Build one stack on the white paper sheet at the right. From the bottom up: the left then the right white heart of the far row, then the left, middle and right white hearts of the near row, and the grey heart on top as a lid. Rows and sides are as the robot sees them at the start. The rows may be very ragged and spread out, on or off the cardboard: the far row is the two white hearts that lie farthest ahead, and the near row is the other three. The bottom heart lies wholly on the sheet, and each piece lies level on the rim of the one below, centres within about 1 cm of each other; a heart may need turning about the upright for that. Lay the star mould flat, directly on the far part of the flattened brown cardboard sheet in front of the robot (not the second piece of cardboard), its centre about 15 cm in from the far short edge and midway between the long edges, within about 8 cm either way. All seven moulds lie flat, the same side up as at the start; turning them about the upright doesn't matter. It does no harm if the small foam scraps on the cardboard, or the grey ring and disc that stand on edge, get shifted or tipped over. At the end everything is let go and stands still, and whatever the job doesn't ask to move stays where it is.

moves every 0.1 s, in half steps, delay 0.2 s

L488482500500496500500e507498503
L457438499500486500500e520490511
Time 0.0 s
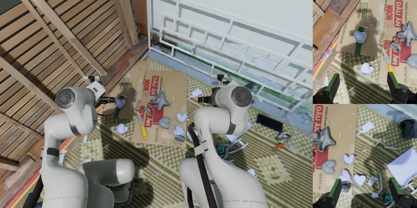C561 R566694361501589546600500498090e550649212 L424694362503588547600496501090e439647213

L418388491498476500500e538480522
L395356476496470501500e548472533
L399356465498468500500e546472537
L421380460498472500500e537478531
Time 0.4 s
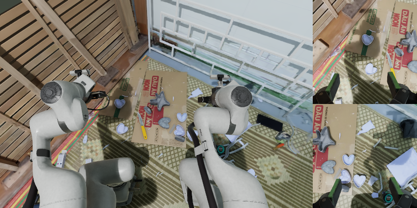C561 R566694361501589546600500498090e550649212 L412678361497588548599496514090e444646216

L453428471498482500500e521486521
L482474491498494500500e506490513
hold
hold
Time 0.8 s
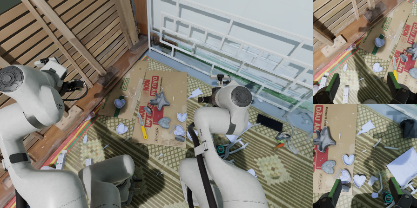C561 R566694361501589546600500498090e550649212 L398657354489588546595496530090e451642221

hold
hold
R498498502500498500500e503496504
R492496511497492496500e508486513
R482492525495482493500e515468530
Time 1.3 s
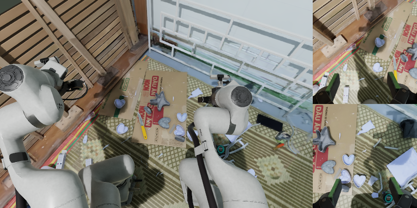C561 R566694361501589546600500498090e550649212 L398657354489588546595496531090e451641221

R472490543492472489500e524450549
R464488554492464487500e526440565
R452490566492456485500e527436581
R437494575489450483500e523434598
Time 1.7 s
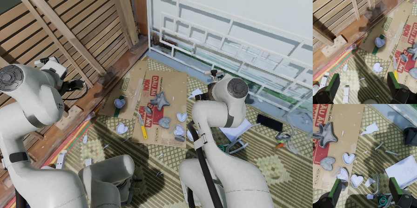C561 R561692367499590543599493515090e554642220 L398657354489588546595496531090e451641221

R422500585487446484500e518434615
R407508593487440482500e508438630
R390520596489434481500e498448640
R373532595489430481500e484460646
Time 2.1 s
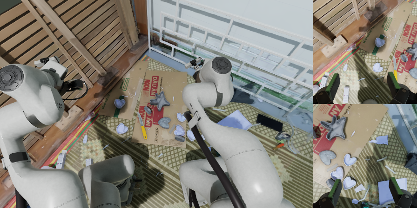C561 R547692383496594535583484553090e558629240 L398657354489588546595496531090e451641221

R358548589489428481500e471474650
R345562581487426482500e455488653
R335578570487426484500e440504649
R328588555488426486500e429520639
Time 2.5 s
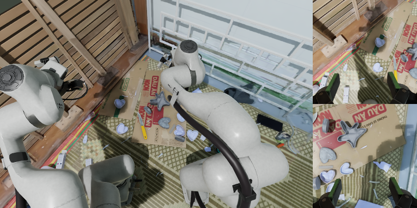C561 R519701401495597524540480589090e554622270 L398657354489588546595496531090e451641221

R328600537490428487500e421534626
R329608521490430489500e416546610
R339614505490434489500e410556595
R351612493490438489500e411562579
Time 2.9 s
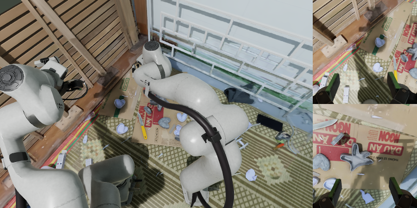C561 R482722410495599513483487598090e539627298 L398657354489588546595496531090e451641221

R368608482491444493500e419564563
R384600472491450493500e427562548
R404588468493458495500e437556534
R425572473493468497500e449548524
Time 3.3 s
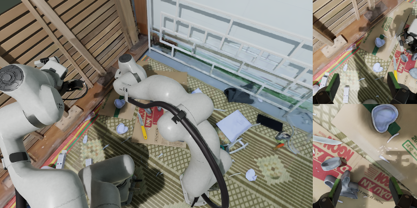C561 R451747407498600504441496580090e521639314 L398657354489588546595496531090e451641221

R448552480496476499500e466536515
R472528490498486500500e481522509
R490508498e494506503
hold
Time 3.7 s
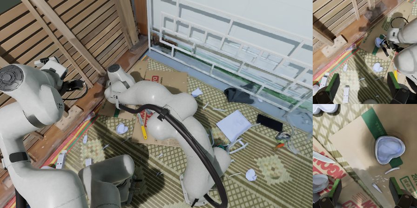C561 R437761401500600500424500565090e511648319 L398657354489588546595496531090e451641221

hold
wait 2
R484518502500500500460
R468534505500502500460
R461546508500502500460
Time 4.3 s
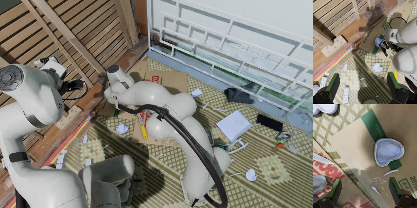C561 R436762401500600500423500564089e510650319 L398657354489588546595496531090e451641221

R465546508500502500460
R475544508500502500460
R477548506500500500468
R485550504500500500479
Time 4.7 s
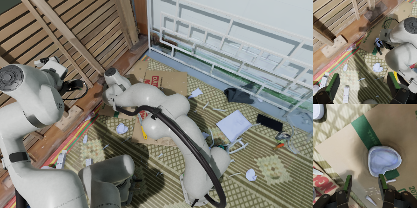C561 R430771402500600500424500565050e506657322 L398657354489588546595496531090e451641221

R492548503500502500490
R498536502
R498526502
R498514502500500500476
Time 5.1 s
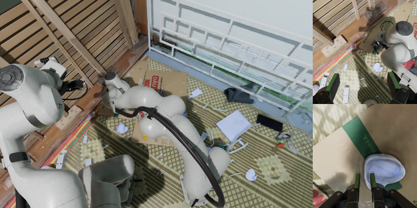C561 R428781402501600499424501565023e502663325 L398657354489588546595496531090e451641221

R498510502500500500476
R498504502500500500479
R498502500502500500490
R498478500500500500495
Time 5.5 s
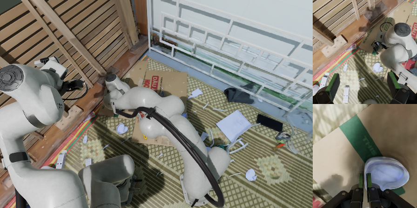C561 R428784402501600499424501565007e502665326 L398657354489588546595496531090e451641221

R498454500
R512424498
R523416494
R525444492
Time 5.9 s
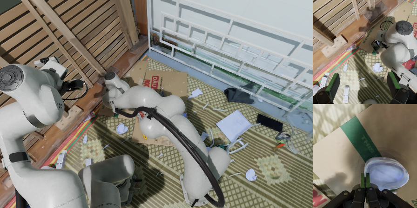C561 R427777403500600500424500565004e503662324 L398657354489588546595496531090e451641221

R515470494
R504496497
hold
hold
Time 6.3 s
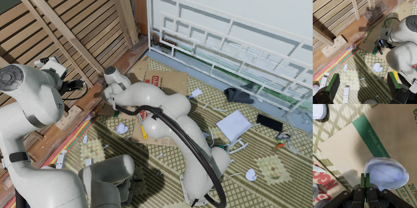C561 R431767402501600499424501565004e507655322 L398657354489588546595496531090e451641221

hold
R511500506500504500496e506494499
R540496522500514500496e517488505
R582494546500530500496e536478511
R625490563502544502496e555470514
R661490570502558502496e569464513
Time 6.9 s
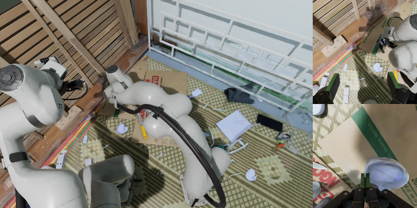C561 R437766405501600499430501571004e509654323 L398657354489588546595496531090e451641221

R690488565500568500496e580458510
R718486559500576500496e588458504
R740486543500584500496e594456493
R756490519502590500496e598452481
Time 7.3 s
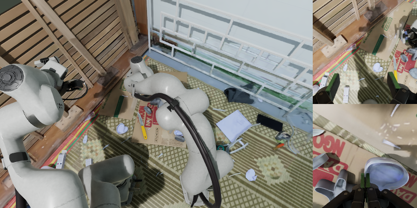C561 R474764421501600499471501596004e524646325 L398657354489588546595496531090e451641221

R762490491502592500496e596452467
R761492463502596500496e590454456
R753494436502598500496e582456445
R737496412502596500496e571460436
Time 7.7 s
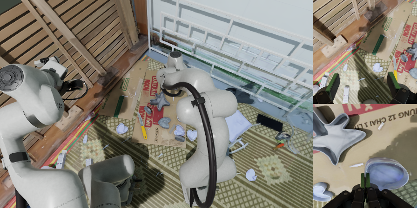C561 R530761423500600499540501592004e544637321 L398657354489588546595496531090e451641221

R714498392500594500496e558464430
R687500378500590500496e543468428
R660502372502584500496e529474429
R631506370502578498496e518478432
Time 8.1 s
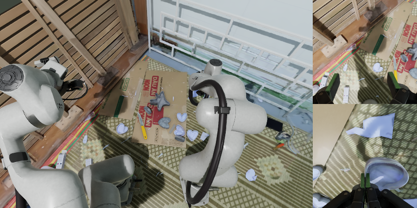C561 R581760404500600499592501540004e559629308 L398657354489588546595496531090e451641221

R602506377502570498496e509482440
R578504393500558498496e502486449
R557504412500548500496e498490460
R537504438500534500496e496494472
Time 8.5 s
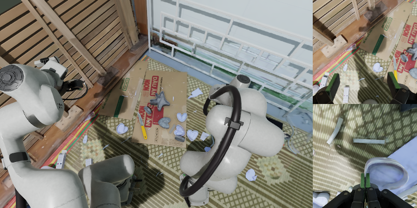C561 R608761377500600500599500483004e563625295 L398657354489588546595496531090e451641221

R517504465502518500496e496496485
R502500488502506498496e497498492
R498498500
hold
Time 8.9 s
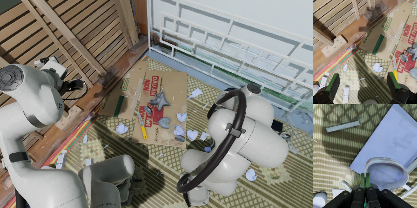C561 R615762365499600500593500463004e563624289 L398657354489588546595496531090e451641221

hold
hold
R514518496
R527536494
R535550490
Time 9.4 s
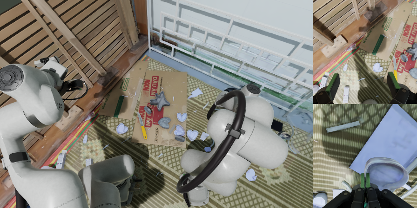C561 R615762365500600500593500462004e563624290 L398657354489588546595496531090e451641221

R532548495
R522544497
R520548497
R514546498
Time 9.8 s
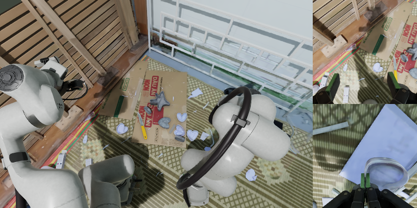C561 R621771363500600500593500462004e569626296 L398657354489588546595496531090e451641221

R508540501
R502526502
R500520502
R500512502
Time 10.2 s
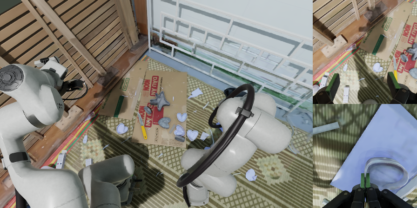C561 R623780363500600500593500462004e574630302 L398657354489588546595496531090e451641221

R500508502
R501504504500500502520
R500502502500500502520
R500502502500500502518
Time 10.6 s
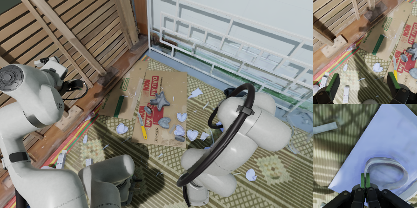C561 R623782363500600500593500462004e575631303 L398657354489588546595496531090e451641221

R500500500500500500508
R498480500
R498460500
R490440500
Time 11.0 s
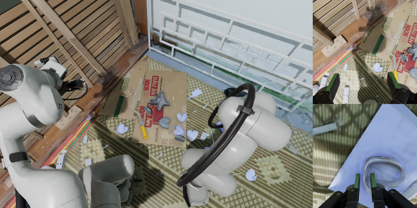C561 R624782363500600500593500462023e574630303 L398657354489588546595496531090e451641221

R482438499
R480456499
R486472500
R494492499
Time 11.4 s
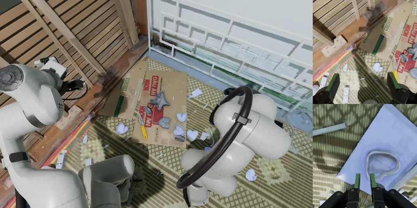C561 R622771363500600500593500462023e569627296 L398657354489588546595496531090e451641221

hold
hold
hold
R487500506498496500500e496500501
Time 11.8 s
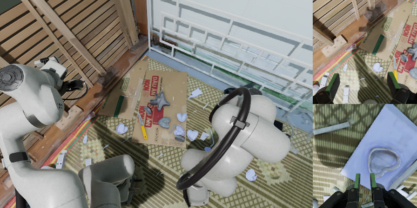C561 R620768363500600500593500462023e567625294 L398657354489588546595496531090e451641221

R452500528498490500500e488498504
R405498551500482500500e477498506
R360498562500474500500e464496504
R329498557500468500500e458494501
R311500548502466500500e457496499
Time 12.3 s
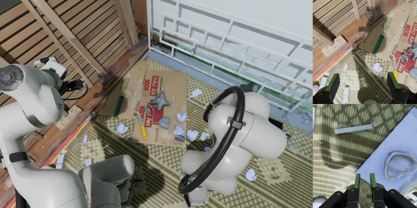C561 R606768371500600499596500473023e564625295 L398657354489588546595496531090e451641221

R304500531502466500500e459496494
R309502510500466500500e462496490
R325500493500468500500e466496487
R355500482500474500500e474496486
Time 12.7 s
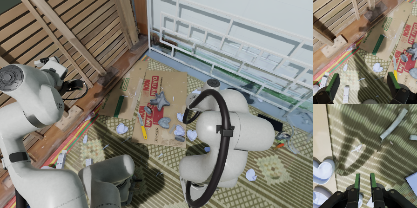C561 R565768379500600499600500499023e555624294 L398657354489588546595496531090e451641221

R393500478502482500500e482498487
R439500485502490502500e491498491
R479500495e500500498
hold
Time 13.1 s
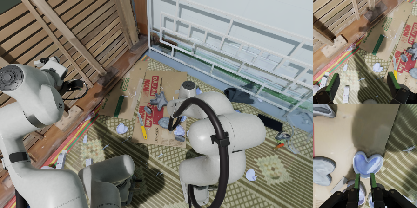C561 R537769376500600500598500517023e549624292 L398657354489588546595496531090e451641221

R504500501
hold
hold
R484520502
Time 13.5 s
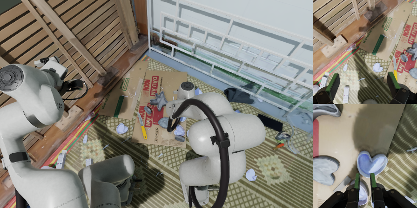C561 R536769376500600500598500518023e549624292 L398657354489588546595496531090e451641221

R470540503
R470558503
R487556506
R499540506
R501530504
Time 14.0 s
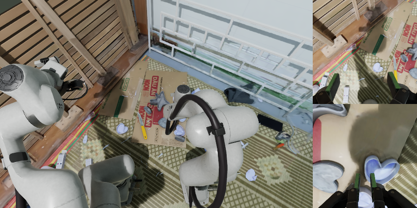C561 R531777375500600500598500518023e547626299 L398657354489588546595496531090e451641221

R500518502500500500476
R502512502500500500476
R501506504500500500480
R501502504500500500490
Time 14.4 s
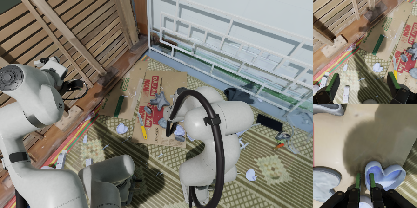C561 R531782376500600500598500518014e547628305 L398657354489588546595496531090e451641221

R500478502500500500495
R500454502500500498495
R506430499500500498495
R509430495
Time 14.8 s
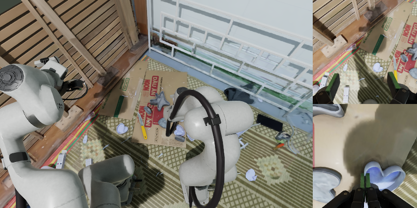C561 R531780376500600500598500518005e547627303 L398657354489588546595496531090e451641221

R515434494
R517434495
R514450496
R508468497
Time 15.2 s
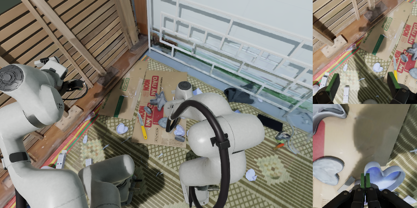C561 R533766376501600500598499518005e548623290 L398657354489588546595496531090e451641221

R504492497
hold
hold
hold
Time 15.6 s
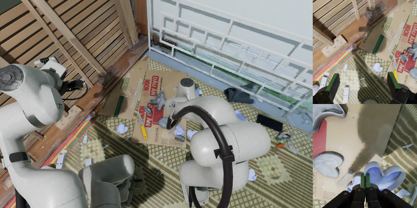C561 R534760375501600500598499518005e549622284 L398657354489588546595496531090e451641221

R510500502e502500502
R540500508e505500503
R581502514500496502495e509500507
R618502514e514502510
R641504508500496500495e516502512
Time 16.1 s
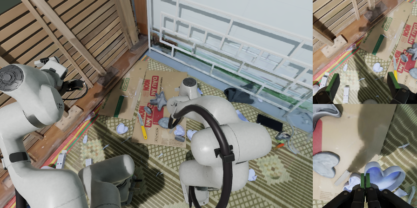C561 R540760376500600500598500519005e550622284 L398657354489588546595496531090e451641221

R654506498500494500495e518502513
R666506484500492500495e522502513
R667506470500492500495e524502510
R656506459500494500495e523502506
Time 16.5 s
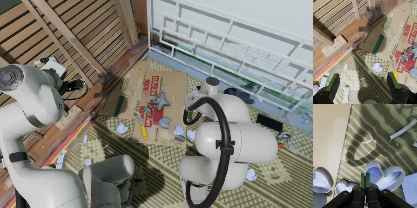C561 R571761376500600500598500522005e554622285 L398657354489588546595496531090e451641221

R638506452500494500495e523502504
R614504452e519502503
R583504459500496498495e514502500
R545504477e508500501
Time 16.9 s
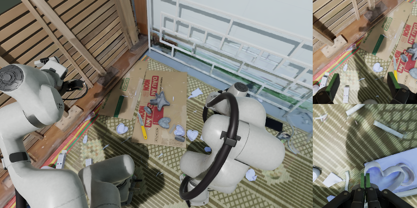C561 R603761366499600500597501526004e559623286 L398657354489588546595496531090e451641221

R514502496e503500504
hold
hold
hold
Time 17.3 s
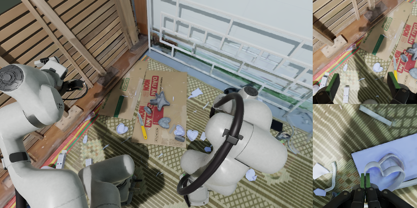C561 R611762362500600500596500527004e560623286 L398657354489588546595496531090e451641221

hold
R526512498
R552522494
R559540491
R544550495
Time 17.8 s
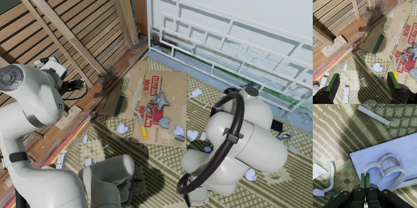C561 R614763361500600500596500528004e562623287 L398657354489588546595496531090e451641221

R520552501
R512548502
R506532501
R502522500
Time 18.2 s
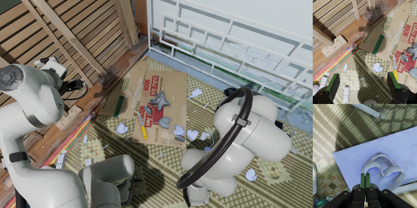C561 R622773360500600499596500528004e569626295 L398657354489588546595496531090e451641221

R502512500
R500508500
R500504500500500500519
R500500500500500500519
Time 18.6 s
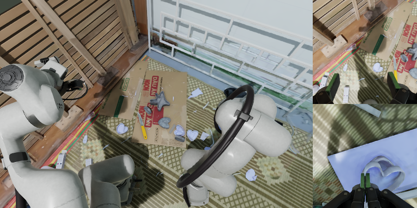C561 R622777360500600499596500528004e572628299 L398657354489588546595496531090e451641221

R500500500500500500518
R500500500500500500508
R500482500
R500462500
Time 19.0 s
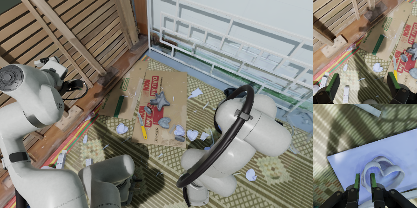C561 R622778360500600499596500528023e571628298 L398657354489588546595496531090e451641221

R492442499
R483438497
R481458495
R485472496
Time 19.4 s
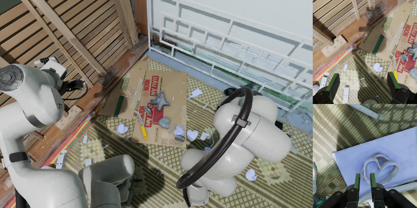C561 R622769361500600500596500528023e568626294 L398657354489588546595496531090e451641221

R493490497
R498496498
hold
hold
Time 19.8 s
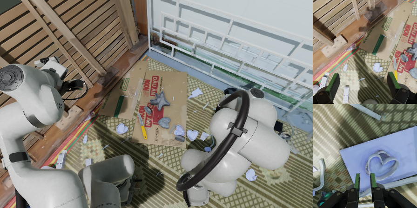C561 R620764360500600500596500528023e564624289 L398657354489588546595496531090e451641221

R495500505e498500500
R481500519500494500500e497500505
R460500539500486500500e496502511
R438500558500480500500e493502517
R418500572500474500500e489504522
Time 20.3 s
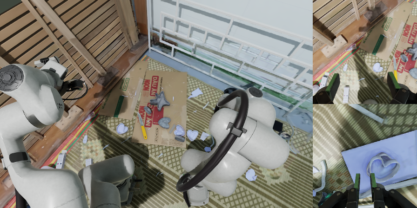C561 R617764363500600500595500531023e563624290 L398657354489588546595496531090e451641221

R395498579500468500500e486504525
R373498583498464500500e480504527
R353498582498460500500e474506530
R334498577500458500500e468506531
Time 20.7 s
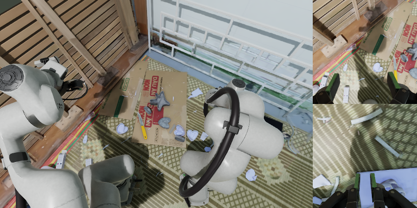C561 R597764378500600500586500552023e561625294 L398657354489588546595496531090e451641221

R316500563500454500500e460506529
R299500548500452500500e455508525
R286500531498452500500e451508524
R281500508498450500500e446510519
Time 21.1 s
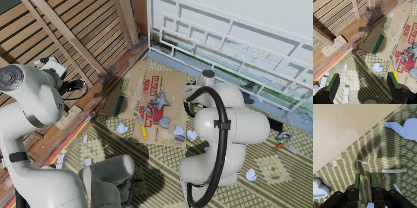C561 R559764393501600500563500578023e553626300 L398657354489588546595496531090e451641221

R275500485500450500500e443508511
R278500464500452500500e442508503
R287500444500452500500e441510499
R298500426498454500500e441510495
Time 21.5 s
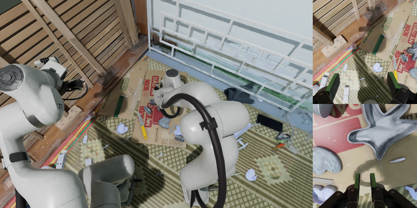C561 R511764392500600500528500596023e541628303 L398657354489588546595496531090e451641221

R314500410500456500500e443510487
R335500402500460500500e449508484
R357502399500464500500e453508481
R380502403500468498500e459508482
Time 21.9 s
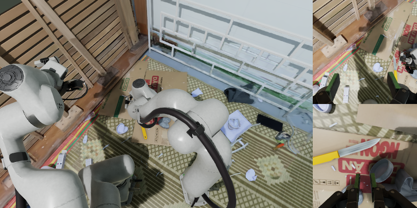C561 R468764375500600500493500600023e529629301 L398657354489588546595496531090e451641221

R401502412500472498500e465508481
R426500427500478500500e473506484
R449500447500486500500e482504487
R473500470500492500500e491502493
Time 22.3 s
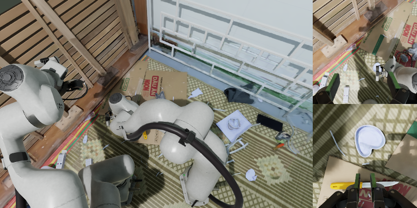C561 R443764354500600500469500595023e521631297 L398657354489588546595496531090e451641221

R491502491e494502499
hold
hold
hold
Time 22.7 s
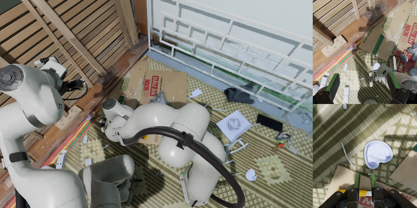C561 R438764348500600500464500593023e519631295 L398657354489588546595496531090e451641221

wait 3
R490522498
R479544493
R477560494500498500500
R481556497
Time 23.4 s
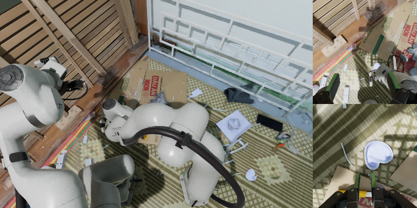C561 R437767348501600500464500593023e518632296 L398657354489588546595496531090e451641221

R490548500
R494550501
R498542500
R498530500
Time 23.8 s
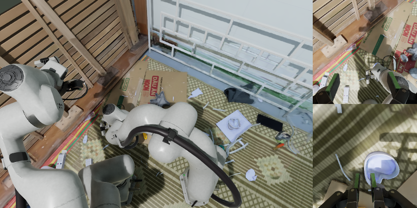C561 R434779347501600500463501593023e510638299 L398657354489588546595496531090e451641221

R498514500500500502476
R498508500500500500476
R500504500500500500480
R500500500500500500490
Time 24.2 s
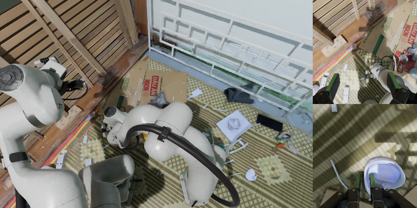C561 R434784347500600500463500593015e507641301 L398657354489588546595496531090e451641221

R500476500500500500495
R500452500500500500495
R506428499500500500495
R514424498
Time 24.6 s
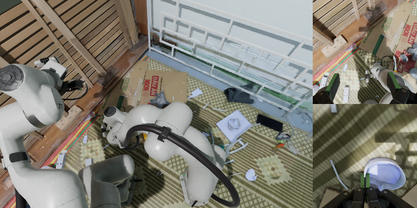C561 R433782347500600500463500593004e508640301 L398657354489588546595496531090e451641221

R520428499
R522428499
R516448499
R512470498
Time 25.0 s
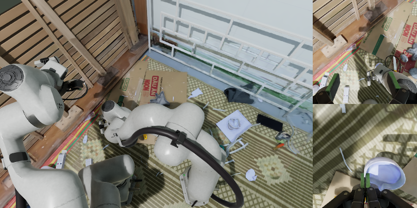C561 R435768347500600500463500593004e516634296 L398657354489588546595496531090e451641221

R506492499
R504498499
hold
hold
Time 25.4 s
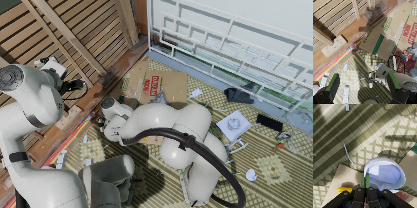C561 R437761348500600500463500593004e521630294 L398657354489588546595496531090e451641221

hold
R507498505500502500496e504498501
R522498523500510500496e509498505
R546498549500518500496e516496512
R570498574500526500496e525494516
R593498589500534500496e531494517
R614498595500542500496e537492518
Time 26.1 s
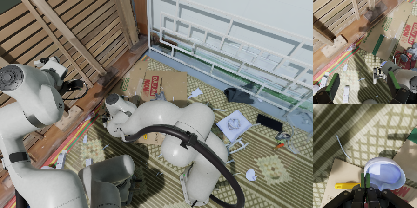C561 R444761355501600500472500596004e523630295 L398657354489588546595496531090e451641221

R637500600500548500496e545492517
R660498603502552502496e551490514
R677498594502556502496e552490510
R694498577500558500496e556490505
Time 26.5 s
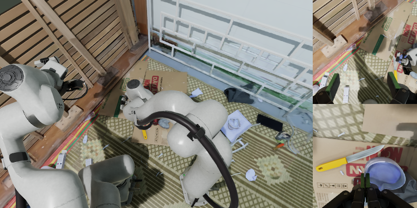C561 R471760376501600499506501600004e531629299 L398657354489588546595496531090e451641221

R706500563500562500496e555490502
R716500545500564500496e556492495
R718500523502564500496e553490488
R716500498502564500496e550490480
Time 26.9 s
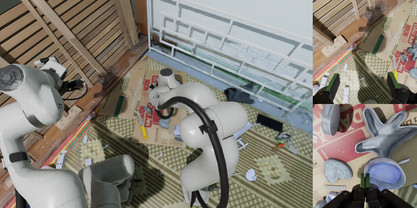C561 R514760393500600499551501586004e543627301 L398657354489588546595496531090e451641221

R709500479502564500496e543492477
R700502461500562498496e538492474
R684500445500560498496e532494473
R670502433500556498496e528494469
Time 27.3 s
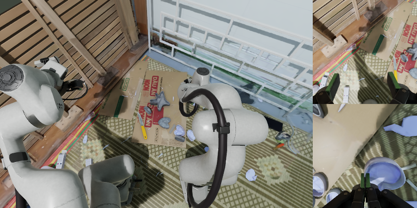C561 R561760391500600500586501551004e554625297 L398657354489588546595496531090e451641221

R650500426502552500496e521494468
R630502423502548500496e516496471
R606502425500542500496e510496474
R585502432500536498496e507496479
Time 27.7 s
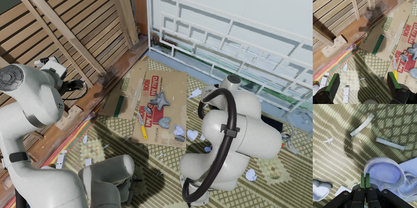C561 R597761377499600500599501511004e560624291 L398657354489588546595496531090e451641221

R564500443500528498496e503498483
R544500457500520498496e500498486
R523500476500512500496e497498492
R507500495e498500498
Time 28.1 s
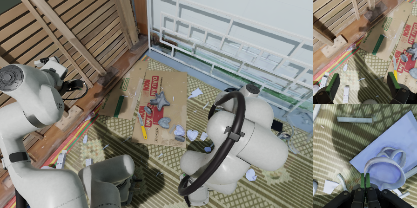C561 R614761363499600500599501485004e562623287 L398657354489588546595496531090e451641221

hold
hold
hold
hold
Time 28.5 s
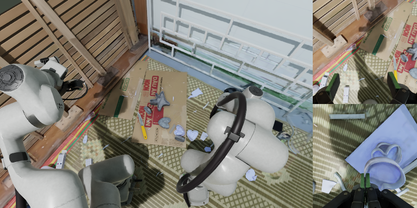C561 R616761361499600499598501482004e562623287 L398657354489588546595496531090e451641221

R520518501
R543538501500498498496
R543550501
R529546504
R509530503
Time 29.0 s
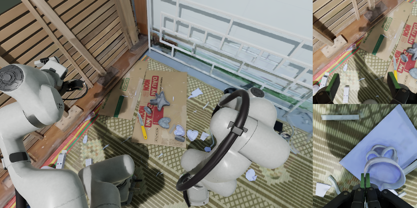C561 R621766361500600499598500482004e565624290 L398657354489588546595496531090e451641221

R504522501
R502516500
R502510500
R500504500502500500520
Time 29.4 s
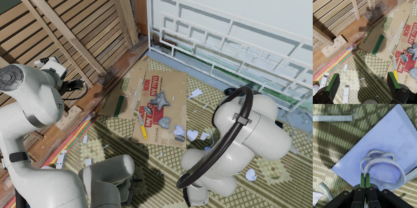C561 R623772361500600499598500483004e570627296 L398657354489588546595496531090e451641221

R500500500502500500520
R500500500500498500518
R500500498500498500508
R500480498
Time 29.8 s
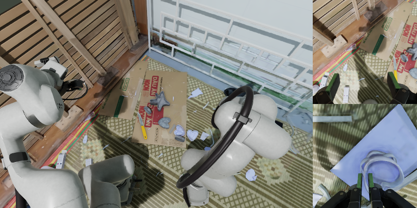C561 R623773362500600500598500483020e570627296 L398657354489588546595496531090e451641221

R500462498
R493458497
R487470496
R483484497
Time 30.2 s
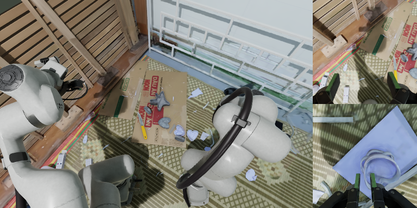C561 R623768362500600500599500483023e568626294 L398657354489588546595496531090e451641221

R484484499
R491490497
R497498496
hold
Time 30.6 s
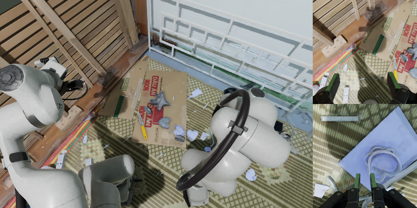C561 R620764362500600500599500483023e565624290 L398657354489588546595496531090e451641221

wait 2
R488500504500498500500e496500499
R450500516500488500500e485496494
R397502530502476500500e472494486
R351502533506468499500e459490474
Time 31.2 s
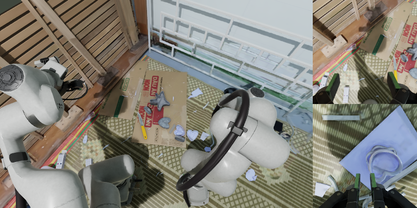C561 R618764362500600500599500485023e563624289 L398657354489588546595496531090e451641221

R327504521506464501500e458490462
R316506502507460503500e462492453
R317508484507458503500e470494448
R331510466506458501500e479496445
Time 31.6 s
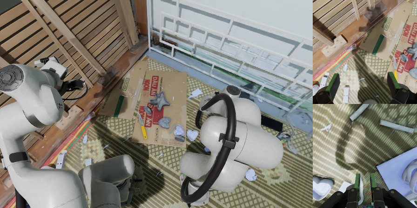C561 R586765368499600502599500512023e556622284 L398657354489588546595496531090e451641221

R351510454506462501500e488498447
R381508452506468501500e497500454
R417508458504476501500e501500465
R453506473502486502500e503500479
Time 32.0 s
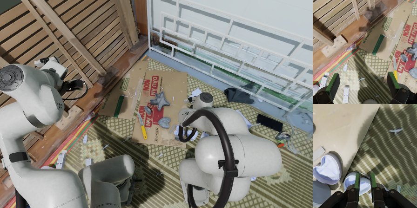C561 R552767360497600506591500541023e552621275 L398657354489588546595496531090e451641221

R485502492e501500494
hold
hold
hold
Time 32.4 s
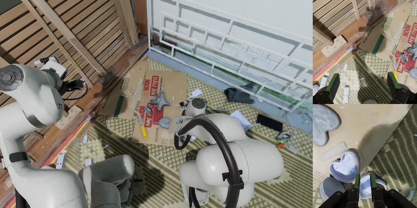C561 R544768356496600507587500549023e552621271 L398657354489588546595496531090e451641221

hold
R486520498500498500500
R471540496500496500500
R473558496
R486556500
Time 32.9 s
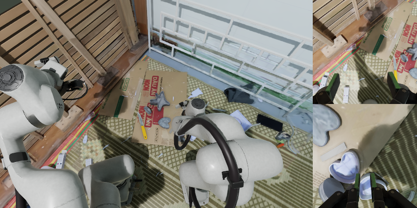C561 R542771355496600507586500550023e552622273 L398657354489588546595496531090e451641221

R496540503
R496530503
R498518502500498500476
R500512500500498500476
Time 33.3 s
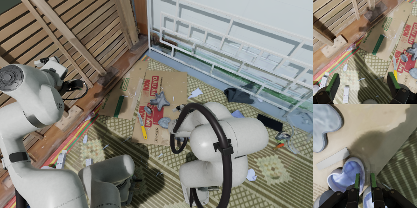C561 R539781355496600507586500551023e549623288 L398657354489588546595496531090e451641221

R498504502500500500480
R498502500500500500490
R498478500
R498454500
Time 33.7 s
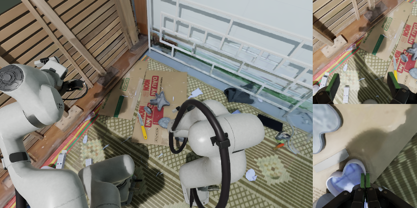C561 R539782355496600507586500552004e549623290 L398657354489588546595496531090e451641221

R506432497
R511430494
R513434494
R515434496
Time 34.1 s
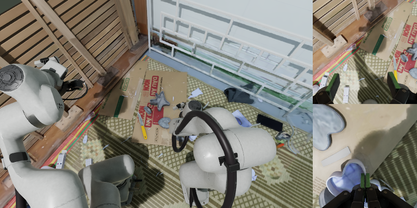C561 R540773356496600507586500552004e551622277 L398657354489588546595496531090e451641221

R514452496
R510470498
R504492499
hold
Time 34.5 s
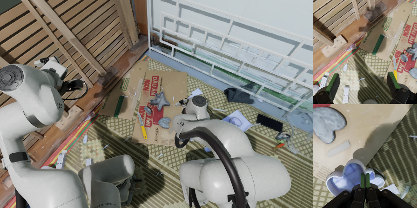C561 R543761355496600507586500551004e553623260 L398657354489588546595496531090e451641221

hold
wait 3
R504500501500504500496e500500500
R520500509500514500496e497498507
R540498520500528500496e493498517
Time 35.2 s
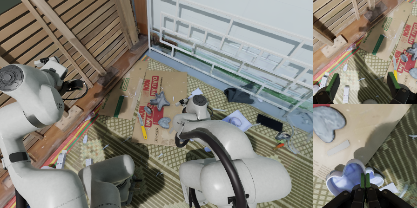C561 R543760355496600507586500552004e554623259 L398657354489588546595496531090e451641221

R561498529498542500496e490496528
R578498532498554498496e490494538
R594498532498562498496e491496544
R606498530498568498496e495496545
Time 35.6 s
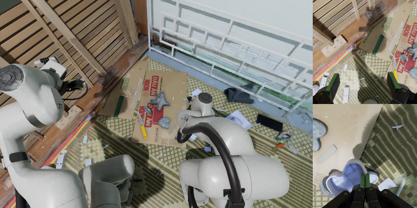C561 R553759359497600507596501527004e552622263 L398657354489588546595496531090e451641221

R619502524498574498496e500496551
R628502518500576498496e506498554
R633504508500578498496e514500550
R633504497500578498496e520502548
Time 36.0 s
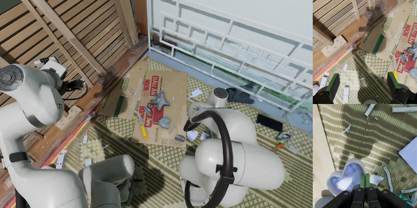C561 R577759364501600506596500473004e552622271 L398657354489588546595496531090e451641221

R630506488500574498496e525504545
R624506479500570500496e528504538
R611508474500564500496e529506532
R597510473500554498496e531506528
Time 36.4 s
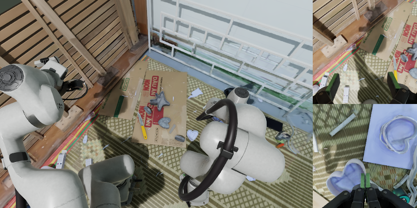C561 R606759362505600505564500423004e556622280 L398657354489588546595496531090e451641221

R577508476500544498496e525506520
R555506479500532500496e518504513
R533504489500518500496e512502510
R508504501500506500496e505502507
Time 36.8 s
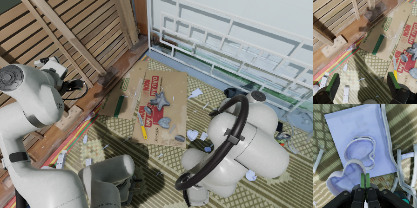C561 R625761356507600502530500405004e561623284 L398657354489588546595496531090e451641221

R497502507
R499502504
hold
hold
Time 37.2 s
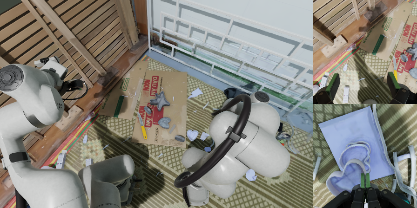C561 R628761355507600502526500403004e562623285 L398657354489588546595496531090e451641221

hold
hold
hold
hold
hold
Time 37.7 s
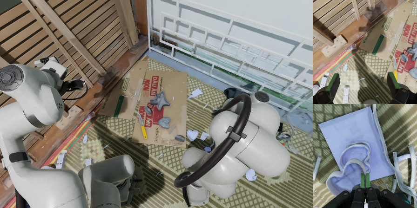C561 R628761355507600502526500403004e563623285 L398657354489588546595496531090e451641221

hold
R520508499
R540518498
R542526497
R526528500
R509520503
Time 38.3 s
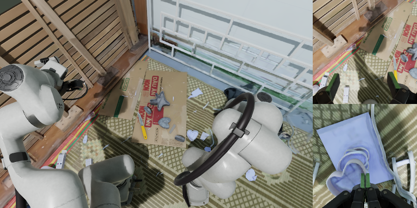C561 R633763355507600502525500403004e566624288 L398657354489588546595496531090e451641221

R504516499
R502510498
R500506498
R500502498500500500520
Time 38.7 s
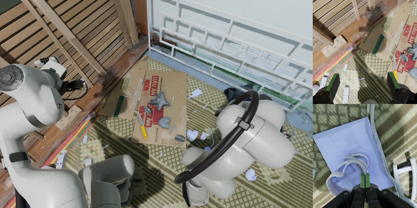C561 R635768355507600502525500403004e570625291 L398657354489588546595496531090e451641221

R500500498500500500520
R502500500500500500518
R502500500500500500508
R500482500
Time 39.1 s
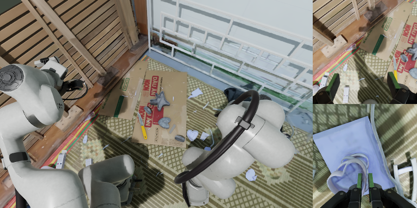C561 R635768355507600502525500403019e570625291 L398657354489588546595496531090e451641221

R500462498
R491456495
R485466494
R481482497
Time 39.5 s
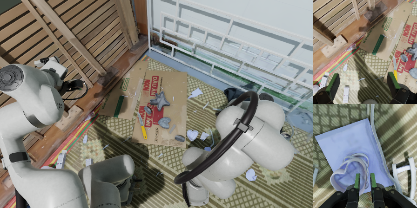C561 R636764355508600502525500403023e568625290 L398657354489588546595496531090e451641221

R483484497
R488490498
R493496497
hold
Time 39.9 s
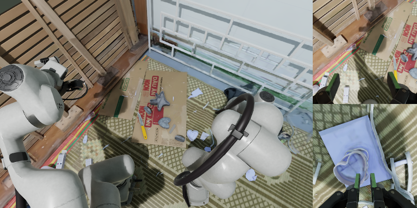C561 R633760355507600502525500403023e564623286 L398657354489588546595496531090e451641221

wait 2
R485500504498494500500e496500499
R446504517495480505500e487498496
R391506529491462507500e474496492
R345506532490448512500e465494483
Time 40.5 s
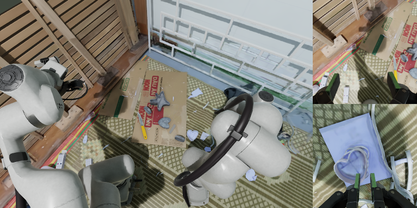C561 R630760355507600501530499404023e563623285 L398657354489588546595496531090e451641221

R317508519488438514500e462494476
R305510498484430517500e465494471
R308510477484426517500e472496466
R320506459484430515500e478496461
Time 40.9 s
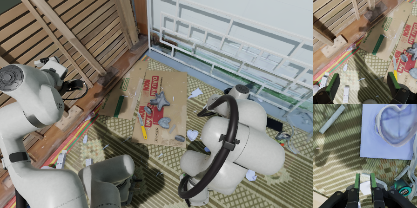C561 R596762360499600493567496426023e557622283 L398657354489588546595496531090e451641221

R343506444484436513500e486498460
R375504441486444512500e493498467
R413502451489458510500e498500474
R452500467493476505500e501500482
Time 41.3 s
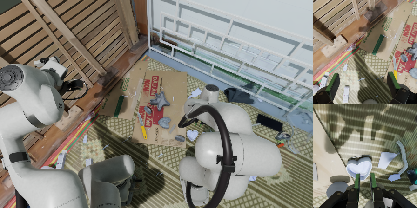C561 R560764351496598479595497470023e552621276 L398657354489588546595496531090e451641221

R484498486498492502500e501500492
hold
hold
hold
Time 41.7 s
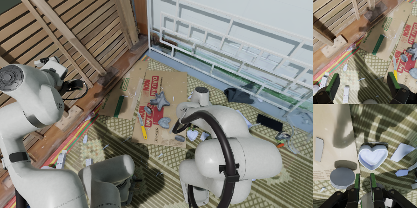C561 R550764346496597474599500485023e552621273 L398657354489588546595496531090e451641221

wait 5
R490522498
R479542495
R477558496
R482556499
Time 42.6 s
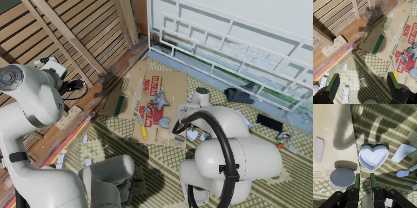C561 R549766345496597475599500485023e552622275 L398657354489588546595496531090e451641221

R492552501
R496552501
R498542502
R498530502
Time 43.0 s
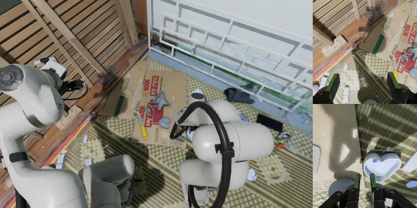C561 R546778344496597475599500485023e551622286 L398657354489588546595496531090e451641221

R496514503500500500476
R498510502498500500476
R498506502498500500480
R498504502500500500490
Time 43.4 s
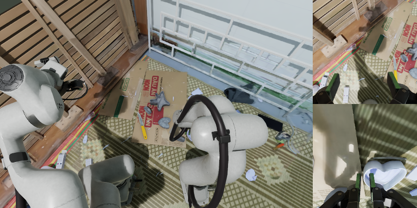C561 R546783344496597475599500485015e551624293 L398657354489588546595496531090e451641221

R498480502500500500494
R498456500500500500494
R504430499500500500494
R512424498
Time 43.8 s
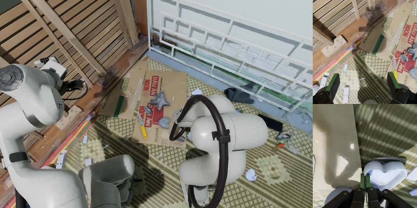C561 R546781345496597475599500485005e551624291 L398657354489588546595496531090e451641221

R518426499
R520426501
R514446502
R512468500
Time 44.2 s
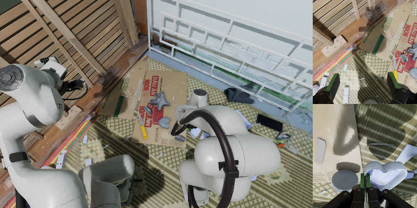C561 R548766345496597475599501485005e552621274 L398657354489588546595496531090e451641221

R506492499
R504498499
hold
hold
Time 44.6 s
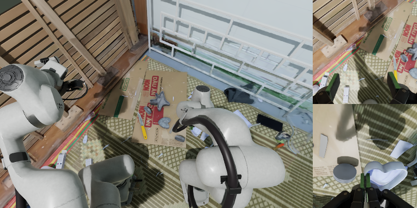C561 R549760345496597475599501485005e552622268 L398657354489588546595496531090e451641221

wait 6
R509498507e499500506
R531496519500494500494e499500516
R564494536502486500494e499498533
R595494548502480500494e503498546
R619492550502476502494e508500553
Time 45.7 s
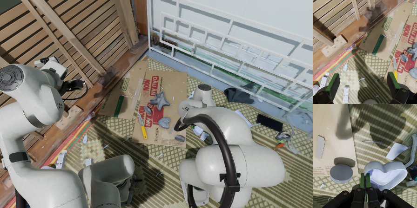C561 R554759348497597475599500488005e552622270 L398657354489588546595496531090e451641221

R639492545500476502494e515502558
R651494535500474500494e523504557
R651496523498474498494e528506552
R641496510498476498494e531508546
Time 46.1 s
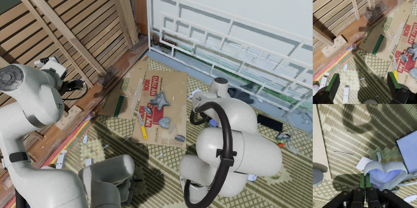C561 R581757357501597477600501506005e554622280 L398657354489588546595496531090e451641221

R628498500496480501494e532508535
R596500495498486500494e526508526
R556500497498492500494e517504516
R518500499e505502505
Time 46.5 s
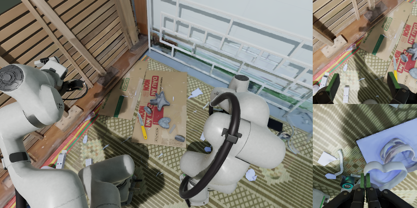C561 R610756358505597475598500522005e560623288 L398657354489588546595496531090e451641221

hold
hold
hold
hold
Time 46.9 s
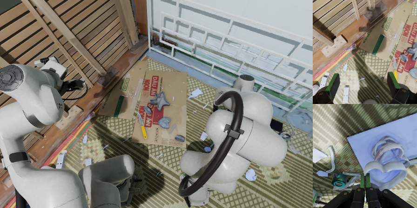C561 R615756358506597475597500524005e562624290 L398657354489588546595496531090e451641221

R519510505500498500494
R540518510
R546526511500498500494
R534528509
R511522504
R504518501
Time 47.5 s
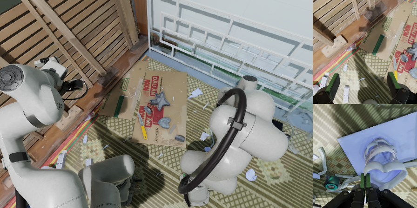C561 R621760359506597475597501526005e565625294 L398657354489588546595496531090e451641221

R502510500
R502508502
R502504500502498498518
R502502500500498498518
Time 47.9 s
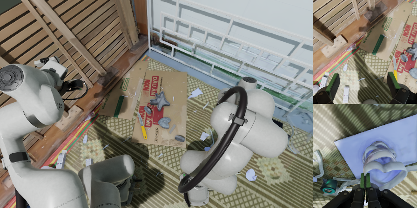C561 R622763360506597475597501526005e567626297 L398657354489588546595496531090e451641221

R500500500500500500518
R500498502500502500508
R500480500
R500462500
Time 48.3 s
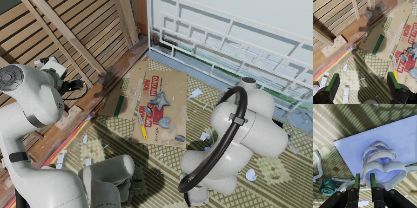C561 R622763360507597475596500527024e567626296 L398657354489588546595496531090e451641221

R492456499500500500530
R484466501500500502530
R480482501500500502527
R484482501500500502516
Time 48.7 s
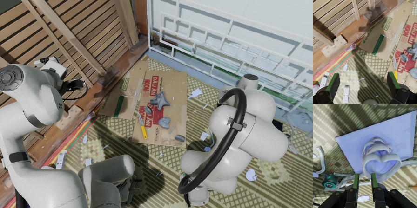C561 R622757360507596475597500526032e565625293 L398657354489588546595496531090e451641221

R490490500500500500507
R496496499
hold
hold
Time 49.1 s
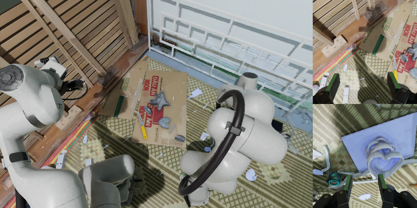C561 R619754360507596475596500526053e563624291 L398657354489588546595496531090e451641221

hold
R489502508502496500500e498500500
R460506529504488501500e492500501
R413510554507476503500e482498503
R369514569509466507500e476498504
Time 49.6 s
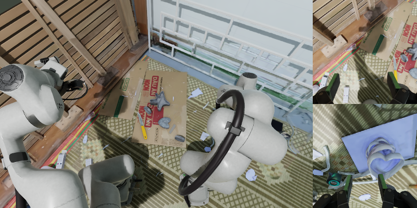C561 R618754361507597475596500529054e562624291 L398657354489588546595496531090e451641221

R335516572509458509500e470498501
R309518562509452509500e467498499
R289518549511448508500e467498495
R279518524512448510500e466496489
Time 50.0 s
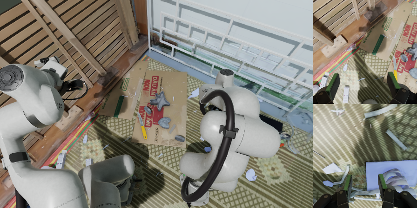C561 R588757376509598484584502555054e557624292 L398657354489588546595496531090e451641221

R281516500510448513500e470496487
R292516478508450513500e474498486
R310514463508452511500e480498487
R340512450505458509500e484498486
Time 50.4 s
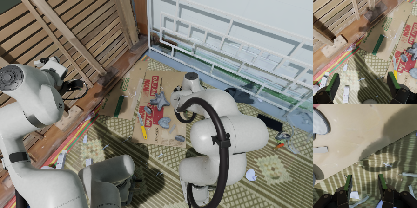C561 R547761380507600493559501581054e550623291 L398657354489588546595496531090e451641221

R373508449503466508500e488498486
R413504459503476506500e492498489
R452502475503486504500e499500494
R484500490e502500498
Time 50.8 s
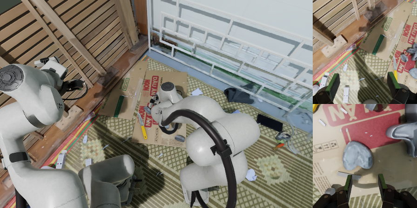C561 R509763370502600499527501596054e545623288 L398657354489588546595496531090e451641221

hold
hold
hold
hold
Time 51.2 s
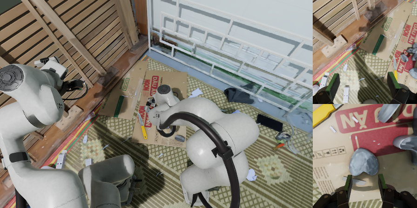C561 R505764367501600500523500597054e545623287 L398657354489588546595496531090e451641221

R496528499500500500537
R490558498500500500537
R488580498500502500534
R490574502500502502524
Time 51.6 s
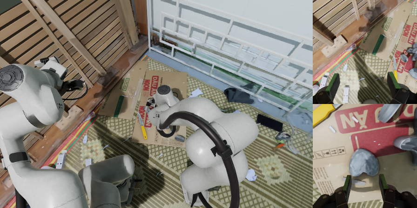C561 R505767367501600500523500597062e544624289 L398657354489588546595496531090e451641221

R494558503500500502513
R496554503
R498542502
R498532502
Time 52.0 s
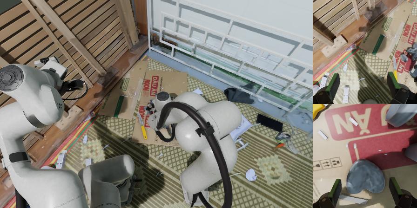C561 R503781367500600500524500597090e538628301 L398657354489588546595496531090e451641221

R498516502
R498510500
R498506500500500500460
R498504500500500500460
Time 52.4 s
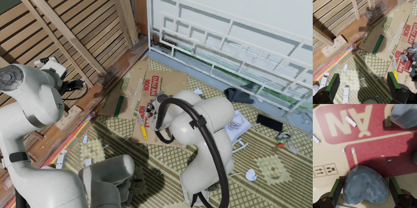C561 R503787367500600500524500597090e535630306 L398657354489588546595496531090e451641221

R498502500500500500460
R498504500500500500460
R498480500500500500460
R498456500500500500460
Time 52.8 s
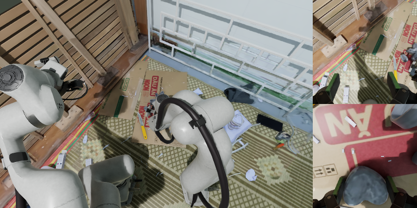C561 R503787367500600500524500597081e535630306 L398657354489588546595496531090e451641221

R506432497
R511430494
R517436495
R520436499
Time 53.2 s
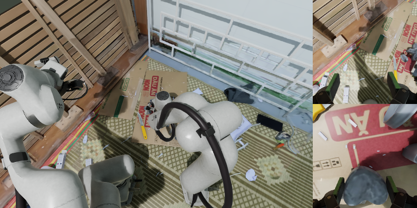C561 R503777367500600500524500597081e539626298 L398657354489588546595496531090e451641221

R516452498
R512470496
R506494497
hold
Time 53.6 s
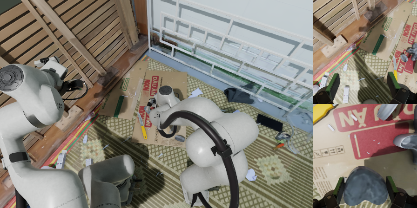C561 R506765367500600500524500597081e545623288 L398657354489588546595496531090e451641221

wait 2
R509500503500502500490e500500502
R529498516500510500490e505500503
R558494531500518500490e507500505
R586492545500526500490e511500508
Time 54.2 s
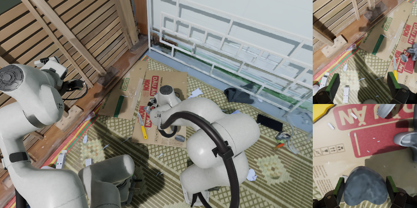C561 R507765367500600500524500597081e545623287 L398657354489588546595496531090e451641221

R611490549500532498490e513500508
R633490548500538498490e518502509
R654490543498542500490e520502511
R671490532498546500490e522502509
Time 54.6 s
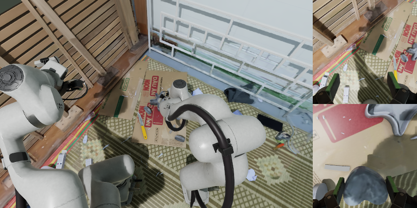C561 R528763377500600500546500589081e549623288 L398657354489588546595496531090e451641221

R679488519500548500490e523502506
R680488502500548500490e523502503
R682488484500546500490e524502500
R677488468498546500490e522502501
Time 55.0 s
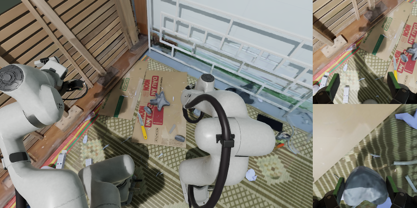C561 R566760382500600500575500567081e554623289 L398657354489588546595496531090e451641221

R661488457498542500490e522502499
R642490449500538500490e520502497
R622492449500534500490e515500496
R597494450500528500490e512500498
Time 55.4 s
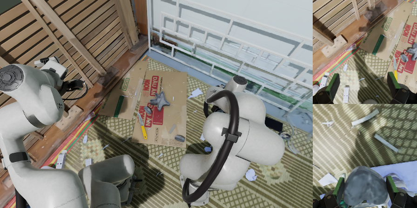C561 R603757374500600500593500538081e560623288 L398657354489588546595496531090e451641221

R569494463498520500490e508502499
R533498481500510500490e504500501
R508500497e500500502
hold
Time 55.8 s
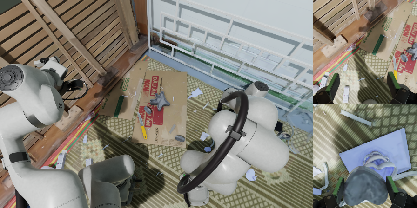C561 R622756364500600500598500520081e563623287 L398657354489588546595496531090e451641221

hold
hold
hold
R520510501
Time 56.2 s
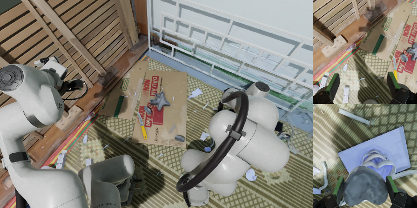C561 R623756364500600500598500519081e563623288 L398657354489588546595496531090e451641221

R542518499
R546526499
R531526501
R509520503
R504518501
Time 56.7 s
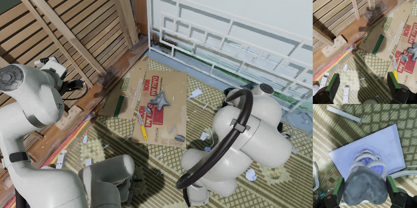C561 R630760364500600500598500519081e567625291 L398657354489588546595496531090e451641221

R502512502
R500508502
R500502500500500500514
R500500500500500500510
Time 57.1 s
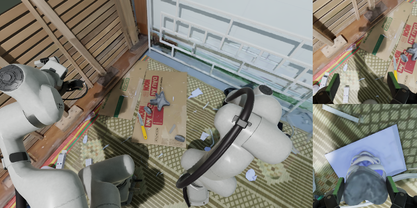C561 R630763364500600500598500519081e569626294 L398657354489588546595496531090e451641221

R500500500500500500510
R500500500500500500505
R500482500
R500464500
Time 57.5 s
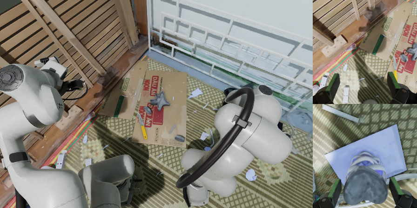C561 R630763364500600500598500519090e568626293 L398657354489588546595496531090e451641221

R494456501
R486464504
R485478506498500500470
R486482504498500500470
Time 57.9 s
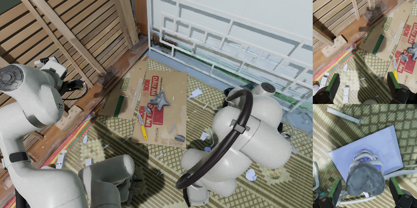C561 R630757365500600501598500519090e566624290 L398657354489588546595496531090e451641221

R494490501498500500473
R498496498498500500484
R500500500500500500495
hold
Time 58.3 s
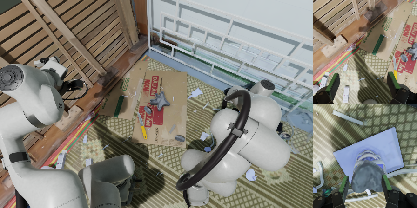C561 R628754365500600500598500519063e564624288 L398657354489588546595496531090e451641221

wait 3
R492500511e501502506
R465504548e501504520
R422508595498498498500e500510540
R377516635e495514561
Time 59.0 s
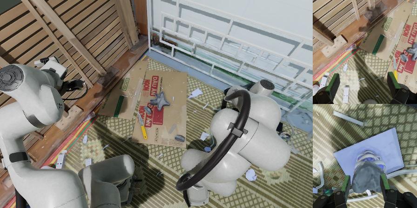C561 R626754367500600500598500519060e564624290 L398657354489588546595496531090e451641221

R339520649498498498500e485520573
R304522646e472524577
R270526631500498500500e456528578
R248528608e442530572
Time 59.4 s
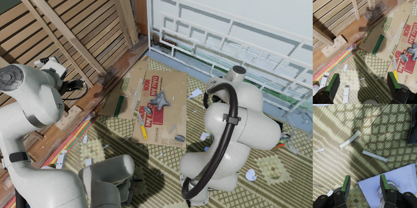C561 R596757395500600500598500521060e561627301 L398657354489588546595496531090e451641221

R243530579500498500500e431532563
R259530548e429532552
R293528520500498500500e435528537
R345520504e449522522
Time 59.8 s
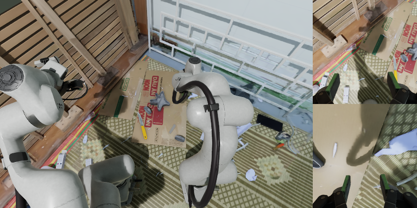C561 R542763415500600500597500524060e549633315 L398657354489588546595496531090e451641221

R413510499e470514513
R474504502e489506506
R505500503
R507500503
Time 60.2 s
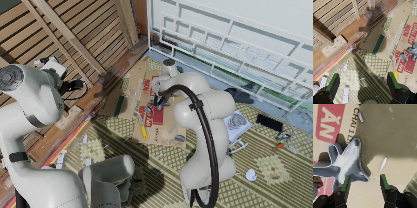C561 R512767416500600500597500525060e539637320 L398657354489588546595496531090e451641221

hold
hold
R484518502498500500463
R468536503498502500463
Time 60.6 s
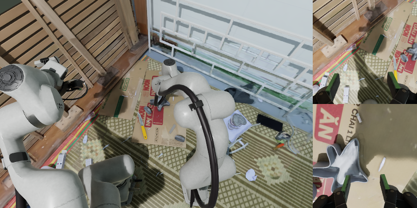C561 R513767416500600500597500524060e539637320 L398657354489588546595496531090e451641221

R472536504500502500466
R491520505502500500477
R506524501500500498488
R504544499
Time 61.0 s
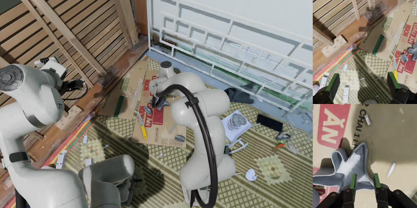C561 R509773417499600500597501524031e537641324 L398657354489588546595496531090e451641221

R498548502
R499534504
R500512502502500500476
R500508502502500500476
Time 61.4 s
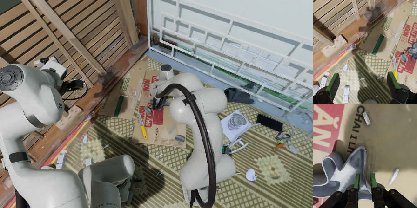C561 R509781416500600499597500524024e536643327 L398657354489588546595496531090e451641221

R500506500500500500479
R500502500500500500490
R500478502500500500495
R500454502500500500495
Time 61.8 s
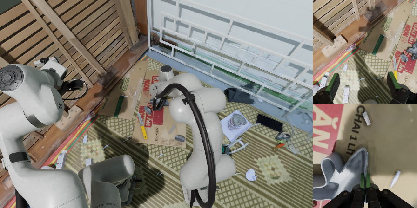C561 R509782416500600500597500524005e536644327 L398657354489588546595496531090e451641221

R509428507500500500495
R516422512
R516446512
R507470509
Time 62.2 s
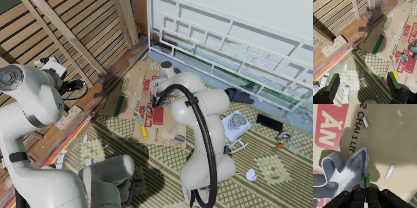C561 R510772418500600500597500524004e537640324 L398657354489588546595496531090e451641221

R500492502
hold
hold
hold
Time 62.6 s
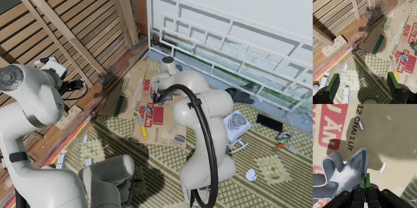C561 R511766420500600500597500524004e539638322 L398657354489588546595496531090e451641221

R517500520498510500495
R532500539498520500495
R543504552500524500495
R536508549500524500495
R533510545500522498495
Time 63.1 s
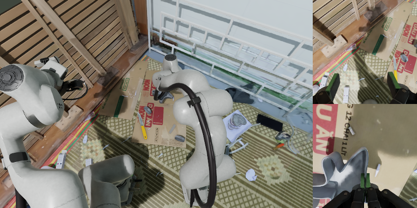C561 R516766425500600500599500514004e539640324 L398657354489588546595496531090e451641221

R536510547500522498495
R536514547500524500495
R533514545498522500495
R534518547498522500495
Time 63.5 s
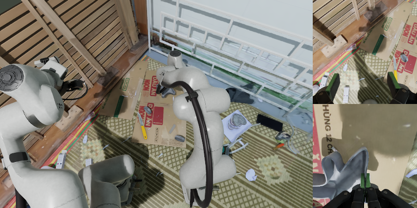C561 R524768434500600500600500497004e540646330 L398657354489588546595496531090e451641221

R534522547500522500495
R531530542500520500495
R530534538500518500495
R519536529500512500495
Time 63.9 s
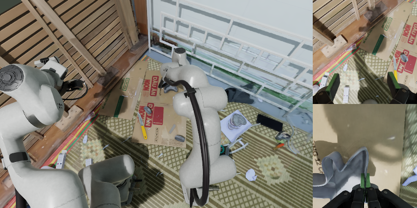C561 R532772444500600500598500480004e541653337 L398657354489588546595496531090e451641221

R511536519500508500495
R503528508
R501520506
R501512504
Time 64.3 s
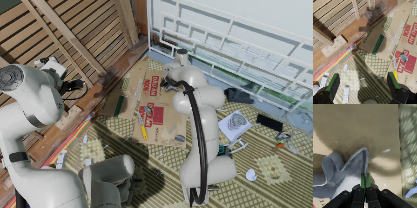C561 R535780448500600499596500473004e541660342 L398657354489588546595496531090e451641221

R501508504
R500504502500500500519
R500504502500500500519
R500502502500500500518
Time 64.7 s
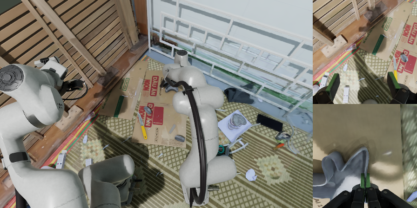C561 R535782449500600500596500472004e541661343 L398657354489588546595496531090e451641221

R500500502500500500508
R500476502
R500454500
R500426498
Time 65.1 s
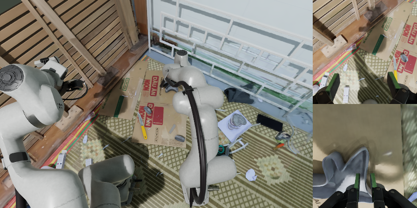C561 R535781449500600500596500472023e541661343 L398657354489588546595496531090e451641221

R502420498
R504422497500500498540
R502422498500500498540
R502446498500502498540
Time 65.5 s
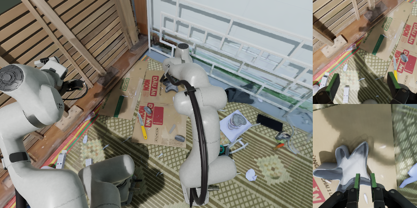C561 R535767449499600500596501473025e542655339 L398657354489588546595496531090e451641221

R502470498500502498540
R502496500500500498540
R500500500500500500534
R502500500500500500524
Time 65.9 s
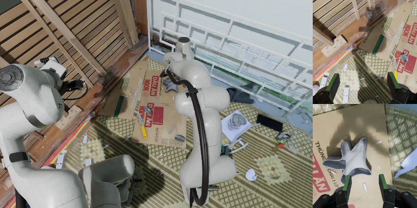C561 R535757449500600500596500472061e542651336 L398657354489588546595496531090e451641221

R502500500500500500514
hold
hold
hold
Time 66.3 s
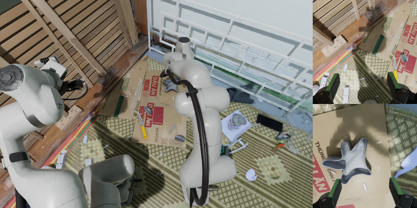C561 R535757449500600500596500472090e542651336 L398657354489588546595496531090e451641221

hold
hold
hold
hold
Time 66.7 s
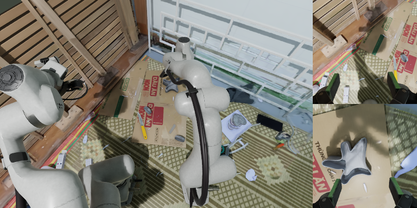C561 R535757449500600500596500472090e542651336 L398657354489588546595496531090e451641221

hold
hold
hold
hold
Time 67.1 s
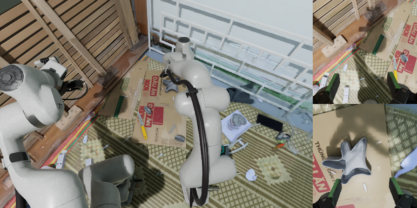C561 R535757449500600500596500472090e542651336 L398657354489588546595496531090e451641221

hold
hold
hold
hold
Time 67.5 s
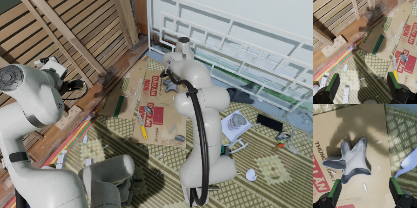C561 R535757449500600500596500472090e542651336 L398657354489588546595496531090e451641221

done
